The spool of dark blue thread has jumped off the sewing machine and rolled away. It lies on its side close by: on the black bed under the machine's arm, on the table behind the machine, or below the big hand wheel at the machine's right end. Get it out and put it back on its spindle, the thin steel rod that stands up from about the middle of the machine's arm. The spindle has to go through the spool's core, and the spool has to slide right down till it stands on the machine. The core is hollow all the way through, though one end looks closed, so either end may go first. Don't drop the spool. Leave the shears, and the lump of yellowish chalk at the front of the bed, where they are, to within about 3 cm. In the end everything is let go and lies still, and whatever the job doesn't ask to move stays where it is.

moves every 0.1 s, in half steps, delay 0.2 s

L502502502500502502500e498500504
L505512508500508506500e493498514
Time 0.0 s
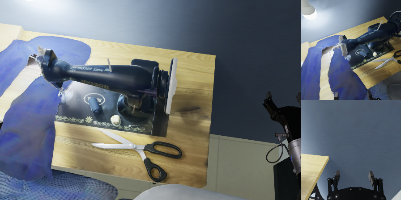C565 R585670331505526596600500495071e570662189 L415641307530584546584500445071e388604200

L513524517499516512500e486494529
L522534524498524520500e479490544
L530544528496532526500e475488560
L538552529496540530500e472486572
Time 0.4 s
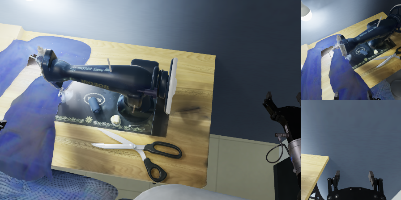C565 R585670331505526596600500495071e570662189 L416644310527586544579506439071e386603204

L546558532497548534500e476484580
L554564530499554536500e479482591
L562566529499560538500e484482599
L566568525499564540500e492482608
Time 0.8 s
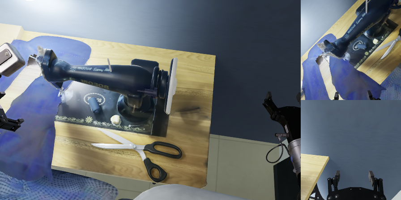C565 R585670331505526596600500495071e570662189 L424657317516592536549524417071e381600222

L571568519501570542500e499482612
L573566514501572542500e509482613
L578564506501574540500e518486612
L578562500503574538500e526488606
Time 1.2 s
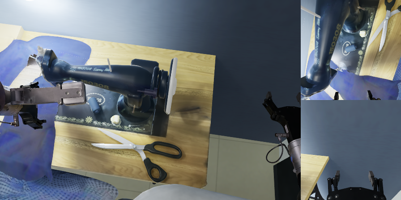C565 R585670331505526596600500495071e570662189 L436669323502594534496534406071e381596243

L575558494503572536500e532486601
L569546495505570535500e539486593
L565540491504566532500e542490585
L557538486504558528500e541494573
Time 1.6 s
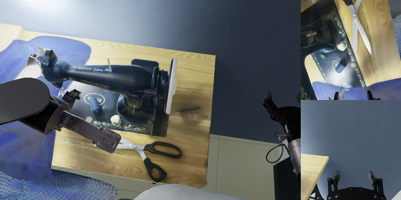C565 R585670331505526596600500495071e570662189 L449679324496592538447530421071e386594261

L551534484504550522500e539496561
L539528483501540518500e533496547
L529520486501530514500e525498534
L517512491501518508500e515500519
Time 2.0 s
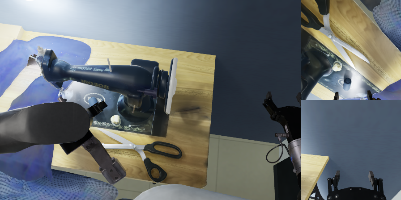C565 R585670331505526596600500495071e570662189 L460686323495590544416520450071e393592275

L507508492500508504500e506500506
L502504496
L500502496
hold
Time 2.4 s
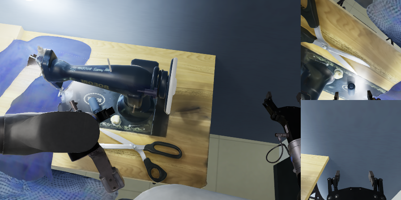C565 R585670331505526596600500495071e570662189 L463688322495589546410516460071e396592279

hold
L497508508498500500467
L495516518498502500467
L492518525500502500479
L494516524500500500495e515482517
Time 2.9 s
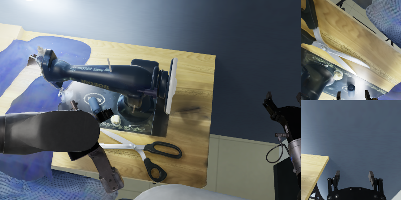C565 R585670331505526596600500495071e570662189 L463689322496589545409515460051e397592279

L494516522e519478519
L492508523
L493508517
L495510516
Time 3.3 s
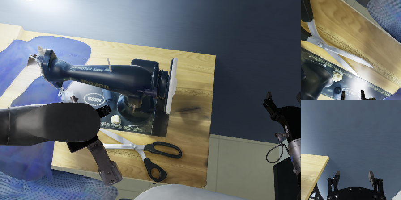C565 R585670331505526596600500495071e570662189 L462693327496589545409515461039e399590282

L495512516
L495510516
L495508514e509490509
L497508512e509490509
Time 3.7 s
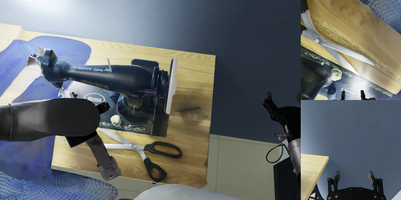C565 R585670331505526596600500495071e570662189 L461694330496589545409515461039e399590283

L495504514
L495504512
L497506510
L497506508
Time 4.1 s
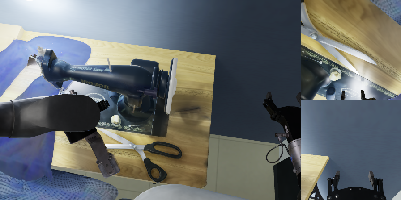C565 R585670331505526596600500495071e570662189 L460696332496589545409516461039e401590284

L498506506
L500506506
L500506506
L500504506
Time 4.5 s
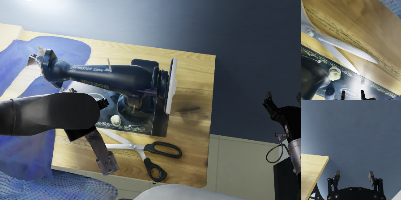C565 R585670331505526596600500495071e570662189 L460697333496589545409515461039e401590284

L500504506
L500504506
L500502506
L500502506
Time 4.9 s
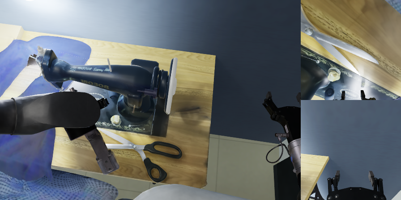C565 R585670331505526596600500495071e570662189 L459698334496589545409515461039e401590285

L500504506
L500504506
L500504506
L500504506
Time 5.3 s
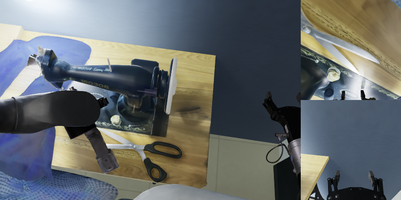C565 R585670331505526596600500495071e570662189 L459698335496589545409515461039e402590285

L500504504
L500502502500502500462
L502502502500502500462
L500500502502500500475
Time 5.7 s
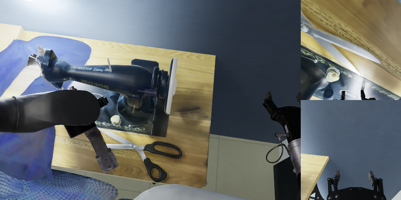C565 R585670331505526596600500495071e570662189 L459699335496589545409515461032e402591285

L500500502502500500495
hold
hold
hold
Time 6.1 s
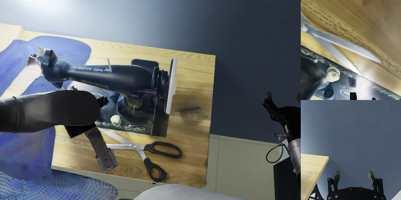C565 R585670331505526596600500495071e570662189 L459699336496589545409515462000e401591284

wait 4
L503488488495490488514
L508474475490482477509
L508470481488478473514
L507474486488478471508
L503480490490478471515e473490464
L501482490490478473511e477488466
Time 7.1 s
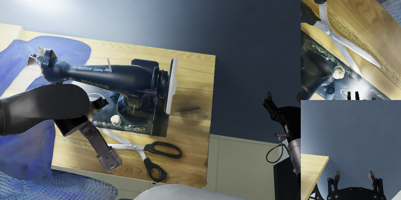C565 R585670331505526596600500495071e570662189 L461696331505593538418525449013e396591279

L499482490490478475515
L501484492490478473510
L503484492490478471515
L501486492488478473511
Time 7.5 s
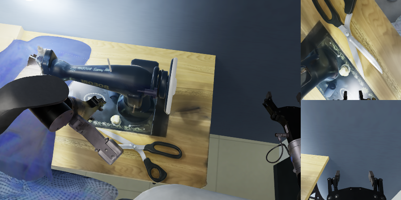C565 R585670331505526596600500495071e570662189 L462693327518593531433535435031e391590271

L500490494488478473516e486496471
L500490498490476473511e488494473
L496490502490476475513
L498492504488478473508
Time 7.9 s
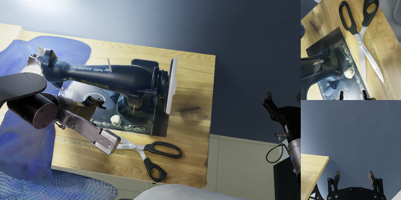C565 R585670331505526596600500495071e570662189 L464690325533590527452541422050e387591264

L498496506488478473500
L496498506490478473500
L498500506488478473500
L497502508488476475500
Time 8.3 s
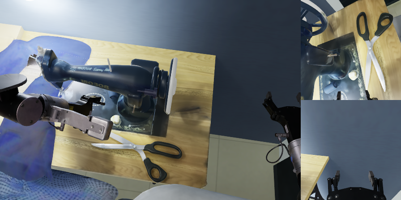C565 R585670331505526596600500495071e570662189 L465689325547585525473541413059e385592260

L495504512488478475500
L497504512488478473500e502494506
L495508514488478475500e505490510
L497506512490480477500
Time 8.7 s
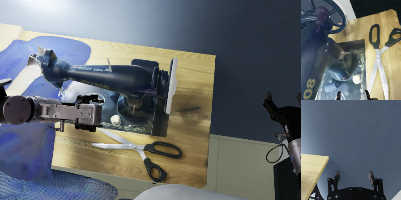C565 R585670331505526596600500495071e570662189 L466689326561575527499534406060e384594258

L495502510495488486500
L496506504493490487500
L499504508491484481500e509492519
L497506508493486483500e508490521
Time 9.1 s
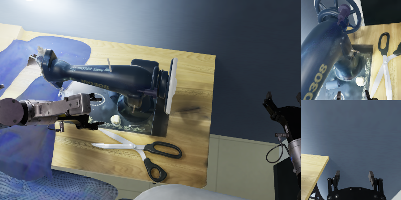C565 R585670331505526596600500495071e570662189 L466689328567568529512528405060e385593260

L497506508493490487500
L499502510493488487500
L497504508493488487500
L498502506495490488500
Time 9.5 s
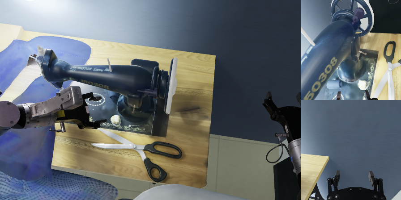C565 R585670331505526596600500495071e570662189 L467690329572562532525520405060e386592263

L499502508497492488500e510492521
L499502508495490488500e514490525
L498504506495490490500
L497504508495490488500
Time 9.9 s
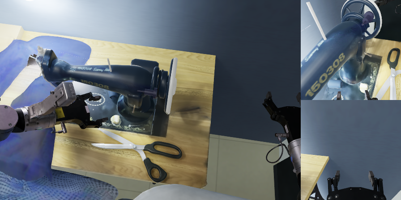C565 R585670331505526596600500495071e570662189 L467690330576555535535512407060e388592266

L498504504496494494500
L500504504496494494500
L501500508495490488500e510498521
L500502506495490488500e514498523
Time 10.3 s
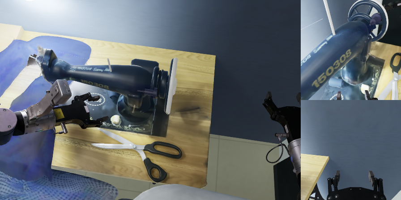C565 R585670331505526596600500495071e570662189 L467690331577552538540507409060e389592268

L498506504495492490500
L498504504497494492500
hold
hold
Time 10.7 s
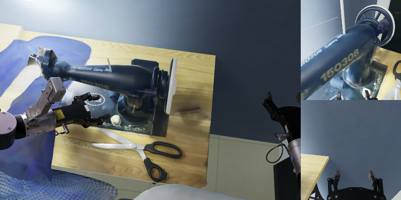C565 R585670331505526596600500495071e570662189 L467691332578546541546500411060e391593271

L500496504
L500496504
L500498504
L498498504
hold
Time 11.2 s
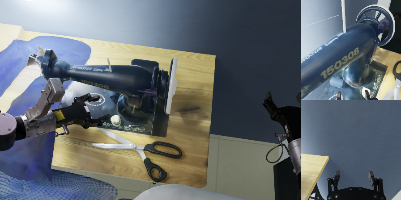C565 R585670331505526596600500495071e570662189 L467691332579546541547500412060e391593272

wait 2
L501504512500500502500
L500508522498500504500
L502512526498500506500
L500514526498500506500
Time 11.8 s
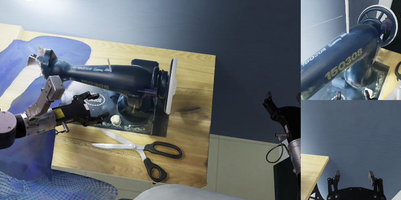C565 R585670331505526596600500495071e570662189 L467691335578547542547500412060e392593273

L502512524
L502512522498500504500
L501510512
L503508510498500504500
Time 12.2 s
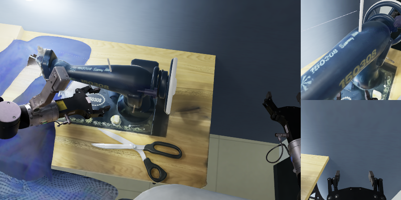C565 R585670331505526596600500495071e570662189 L467693340576550541548500412060e395593277

L505510512
L507508517498502504500
L505510512
L505508512498500504500
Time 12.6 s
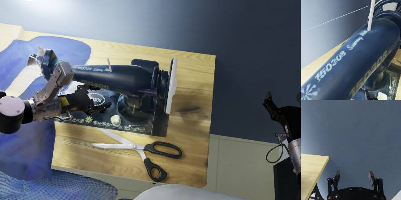C565 R585670331505526596600500495071e570662189 L468694343575551541548500412060e396593279

L505510510
L505506508
L506506504
L508506505498500502500
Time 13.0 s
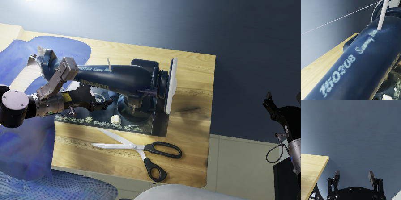C565 R585670331505526596600500495071e570662189 L469696346574553540548500412060e398594282

L508506505
L508504505
L506504502
L506504502
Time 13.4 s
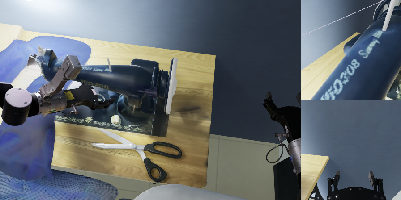C565 R585670331505526596600500495071e570662189 L470696347574554540548499412060e400594283

L506504502
L506504502
L506504502
L504504500500500502500
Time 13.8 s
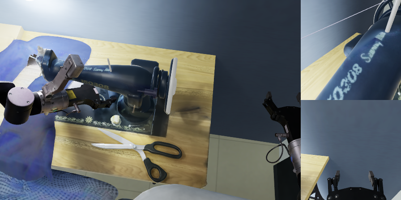C565 R585670331505526596600500495071e570662189 L471697348574554540548499412060e400594284

L504504500
L506504498
L506504500
L506504500
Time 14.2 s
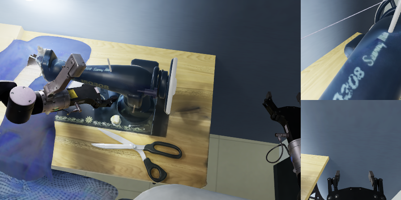C565 R585670331505526596600500495071e570662189 L472697348574554540548500412060e401595285

L506504500
L506504500
L506504500
L504504500
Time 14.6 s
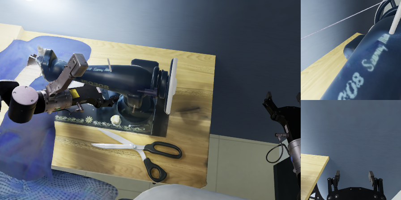C565 R585670331505526596600500495071e570662189 L473697349574554540548500412060e402595285

L500504500498500502460
L500502500498500502460
L500500500500500500460e494506496
L502500498500500500460e494506496
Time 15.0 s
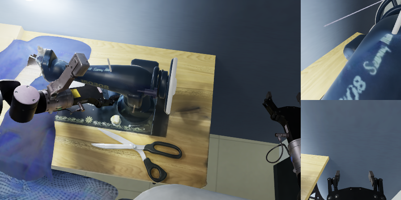C565 R585670331505526596600500495071e570662189 L473698349573555540548500412052e402595286

L498502498500500500460
hold
hold
hold
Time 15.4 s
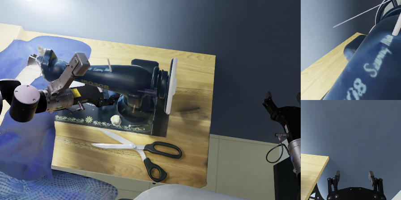C565 R585670331505526596600500495071e570662189 L473698349573555540548500412052e402595285

hold
hold
L493496491
L485492483
L481488481
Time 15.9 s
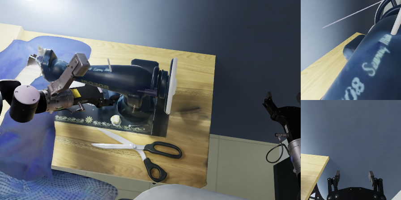C565 R585670331505526596600500495071e570662189 L473698349574555540548500412052e401595285

L481488483
L485490487
L491488483
L496486478
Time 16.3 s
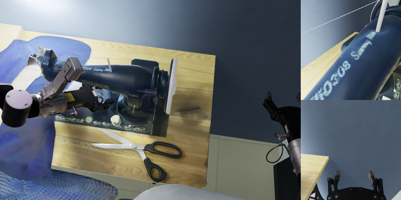C565 R585670331505526596600500495071e570662189 L470696345573555540548500412052e398594281

L498484476502500498490
L498484476504500498490
L498484476
L498482476502500500490
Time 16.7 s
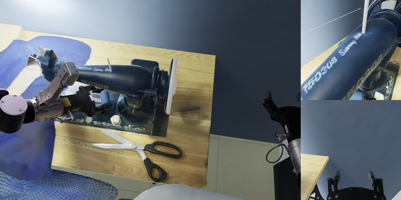C565 R585670331505526596600500495071e570662189 L469694340574555540547501412052e394592277

L497486484
L497478484516504497490
L496468478530510496490
L492466471533510494490
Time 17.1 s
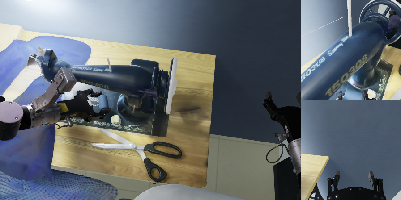C565 R585670331505526596600500495071e570662189 L468690336574553541546504411052e391591271

L492464475535510495490
L494466475535510495490e488502477
L494464477533510492490e491500481
L498462478533510494490
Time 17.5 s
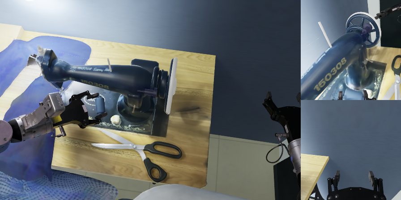C565 R585670331505526596600500495071e570662189 L467684330579540546539526411052e387593264

L497460484535508495490
L501456486535508493490
L503456486533510494490
L505454490533510494490e498498498
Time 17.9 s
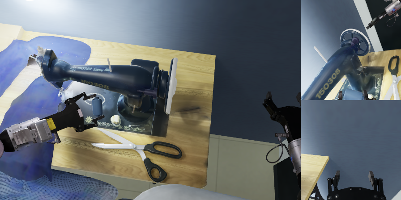C565 R585670331505526596600500495071e570662189 L467674325585522548533549419052e385594260

L506448494535508493490e502496506
L510448495535510495490
L512446495535510495490
L512442501535510493490
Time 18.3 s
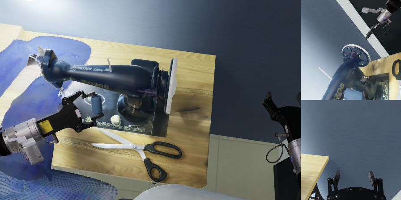C565 R585670331505526596600500495071e570662189 L468665323589508545530565430052e384594259

L514442503533510492490e507492519
L517440507533512494490e510486525
L519436510535514495490
L521434516537512495490
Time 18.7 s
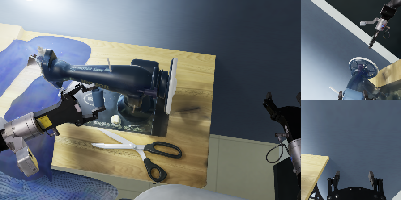C565 R585670331505526596600500495071e570662189 L472652322593492537528581448052e385593260

L523434518534512497490
L525430520534514497490
L524426524537514495490
L524426526537512495490
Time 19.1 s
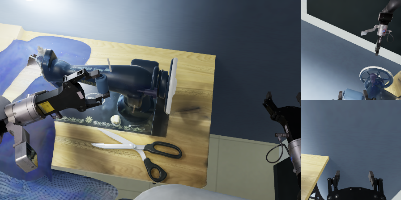C565 R585670331505526596600500495071e570662189 L475640324595482526527590464052e387592264

L524428524534512497490
L515456515520508500490
L508484507506504500490
hold
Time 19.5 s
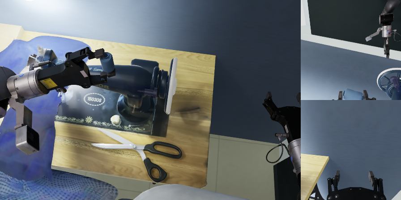C565 R585670331505526596600500495071e570662189 L480626329596475513527595484052e389590269

hold
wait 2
R485492507502498502500e502502506
R446470526508488505500e506506521
R390440546513476509500e511512541
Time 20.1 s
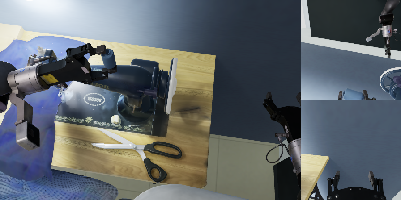C565 R584670331504526596600500495071e570662189 L480625329596475511527595485052e390590270

R341412554517466513500e518514560
R304388547521458514500e522514574
R281374529523452510500e526512584
R269376502521446508500e525506592
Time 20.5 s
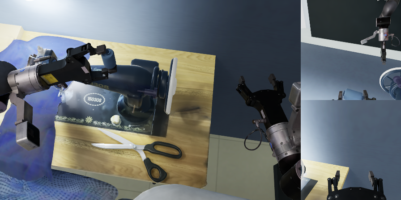C565 R559657339485517597599508514071e573664198 L480625329596475511527595485052e390589270

R273386473520446504500e527500592
R291404448518448499500e525494588
R317428432514452495500e524490580
R353452431511460493500e521488568
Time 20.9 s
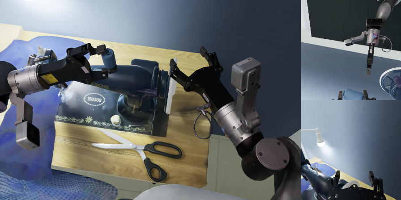C565 R514634338450503587586508550071e578665215 L480625329596475511527595485052e390589270

R394470440509470493500e516488551
R439484461504482496500e510492531
R475494484502492498500e505496512
R494500496
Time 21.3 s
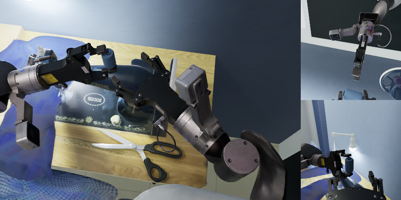C565 R487626326430500571571501570071e581663227 L480625329596475511527595485052e390589270

hold
hold
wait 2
R487502515500500500473
R478502526500500500473
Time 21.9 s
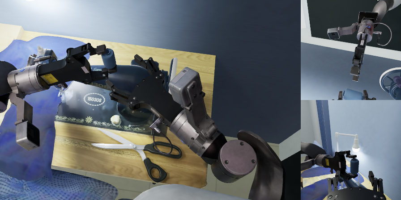C565 R485625325428500570570501572071e581663229 L480625329596475511527595485052e390589270

R476502528500500500482
R483500519
R485498515
R485498513
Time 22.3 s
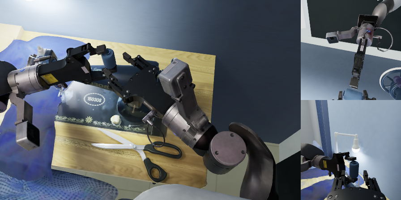C565 R481626329428500570570501572045e578663232 L480625329596475511527595485052e390589270

R487498513
R489498511
R489498511e502492520
R489498511e504492522
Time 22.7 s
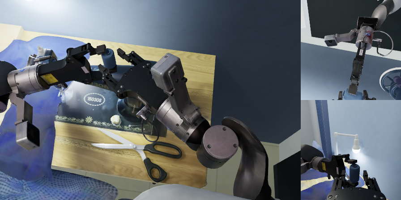C565 R478626332428500570570501572045e576662235 L480625329596475511527595485052e390589270

R491500509
R494500506500500500460
R496498502500500500460
R500498500500500500469
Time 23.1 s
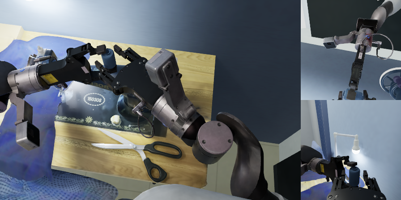C565 R477626333428500570570500572031e576661238 L480625329596475511527595485052e390589270

R500498500500500500476
R500498500500500500476
R498498500500500500476
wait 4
L500500500500500500519
L500500500500500500519
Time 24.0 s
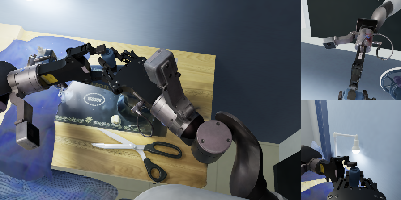C565 R476626333428500570570500572025e576661238 L480625329596475511527595485052e390589270

L500500500500500500516
hold
hold
hold
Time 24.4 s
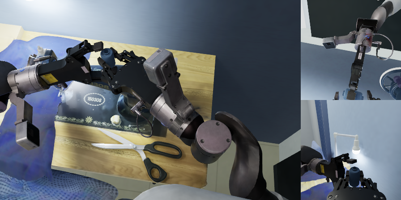C565 R476626333428500570570500572025e576661238 L480625329596475511527595485070e390590270

hold
L488502499
L476504498
L468504500
L468504500
L454470521508486505500
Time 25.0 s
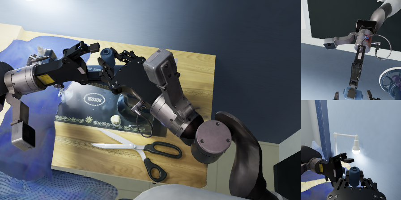C565 R476626333428500570570500572025e576661238 L477625329596475510527595485070e388590267

L439438541517474511500
L432412549523470512500
L434408549523470512500
L460436527516482505500
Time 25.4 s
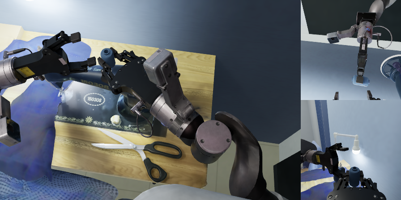C565 R476626333428500570570500572025e576661238 L466618335596482522519598496070e384592257

L486470505508494499500
L500494498
hold
R496510520500506500490
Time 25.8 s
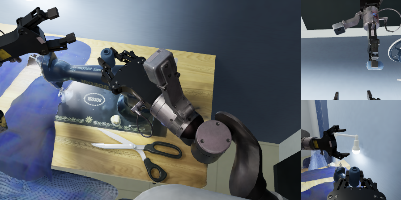C565 R476626333428500570570500572025e575661238 L462610339594483528516599504070e381595249

R491520535500512500490
R487522535500512500490
R488516527500510500490
R493510515e501494516
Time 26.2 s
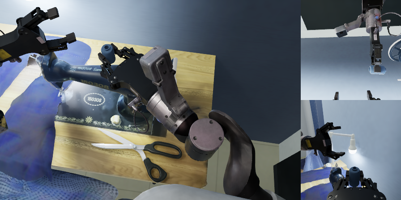C565 R476628338432500574574500568025e573661239 L462610339594483529517599505070e381595248

R493510510e513492519
R495512510
R495514510
R497514510
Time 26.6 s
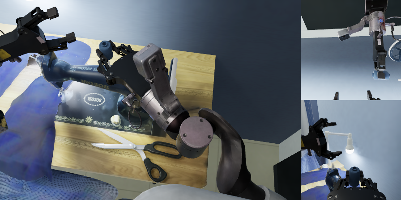C565 R474631341435500576576500565025e572660241 L462610339594483529517598505070e381595248

R495512510500502500490
R495512508e509492515
R496510506e513490517
R498506506
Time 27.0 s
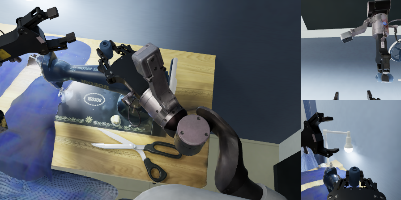C565 R474633343436500577577501564025e572660242 L462610339594483529517598505070e381595248

hold
hold
hold
hold
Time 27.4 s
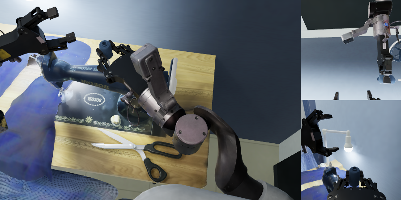C565 R474634344436500577577500564025e574659244 L462610339594483529517598505070e381595248

R498504500
R498508500
R500510500
R500512498
R500512498
R500514500e514494507
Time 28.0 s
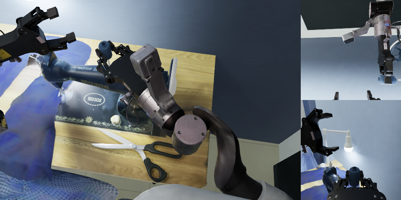C565 R473635344436499577577501564025e574659244 L462610339594483529517598505070e381595248

R500514500e515492509
R502516500
R500510500
R502512500
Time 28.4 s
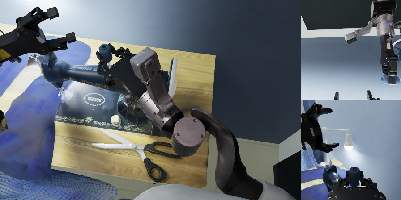C565 R473638344436499577577500564025e576658245 L462610339594483529517598505070e381595248

R500514500
R500516500
R500518500
R500518498e512496505
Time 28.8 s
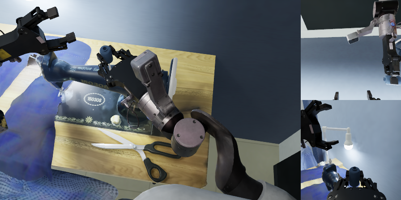C565 R473640344436499577577501564025e576658245 L462610339594483529517598505070e381595248

R500518498e514494505
R502514500
R502514500
R500514500
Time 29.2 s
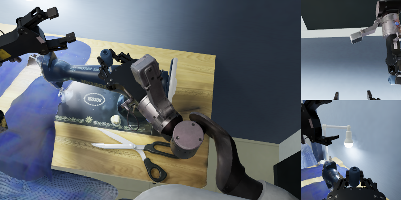C565 R473642344436499577577500564025e577658245 L462610339594483529517598505070e381595248

R500516500
R500518500
R500518498
R500518498
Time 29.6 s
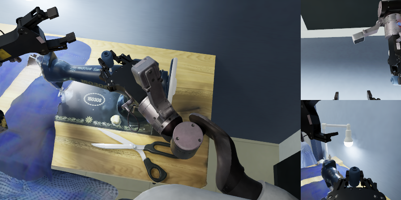C565 R473645344436499577577501564025e578658245 L462610339594483529517598505070e381595248

R500518498
R500516500
R500514500e508496505
R500512498e510496507
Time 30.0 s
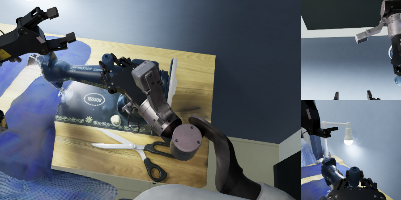C565 R473648344436499577577501564025e578658244 L462610339594483529517598505070e381595248

R500510500
R502510500
R502510500
R500510500
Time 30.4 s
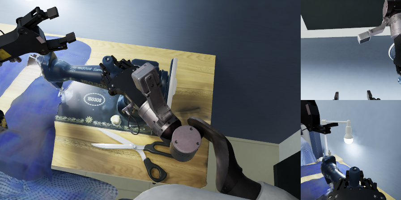C565 R473649344436499577577500564025e579658245 L462610339594483529517598505070e381595248

R500510498
R500510498
R500508498
R500506498
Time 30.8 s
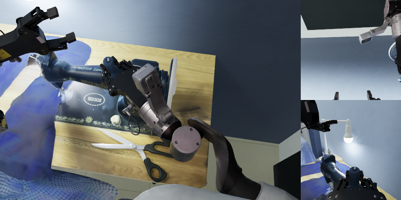C565 R473651344436499577577501564025e579658245 L462610339594483529517598505070e381595248

R500504498
R500504498
R500504500
R500504500
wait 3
R500504500500500500528
R500502500500500500528
R500500500500500500523
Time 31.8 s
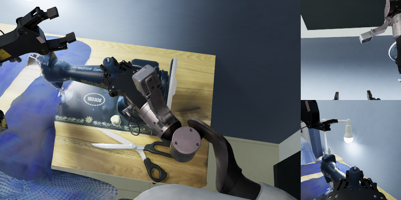C565 R473651344436499577577500564026e579658244 L462610339594483529517598505070e381595248

R500492500500500502507
R500494500
R500496502
hold
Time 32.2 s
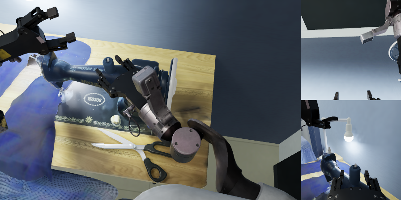C565 R473652344436500577577501564051e579658244 L462610339594483529517598505070e381595248

hold
R513492485
R527486468
R537476459
R537466457
R540454455
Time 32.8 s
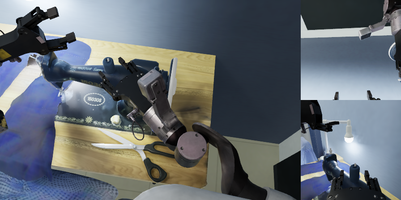C565 R477649340436500577577501564051e583658241 L462610339594483529517598505070e381595248

R540450453
R524468472
R509490491
hold
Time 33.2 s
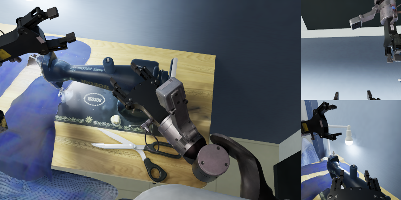C565 R484641331436499577577501564051e590657236 L462610339594483529517598505070e381595248

hold
hold
hold
hold
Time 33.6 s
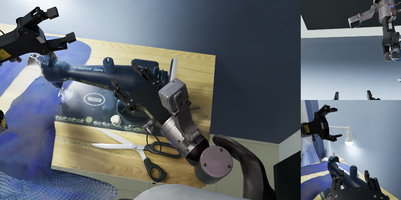C565 R484640331436499577577501564051e591657236 L462610339594483529517598505070e381595248

hold
hold
hold
hold
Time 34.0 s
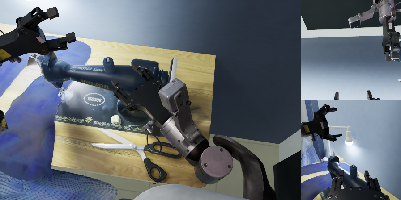C565 R485640331436500577577501564051e591657236 L462610339594483529517598505070e381595248

hold
hold
hold
hold
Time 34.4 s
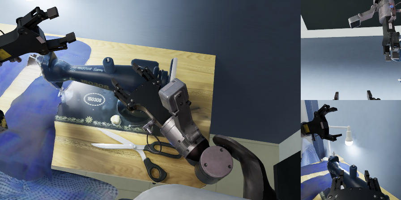C565 R485640331436500577577501564051e591657236 L462610339594483529517598505070e381595248

done
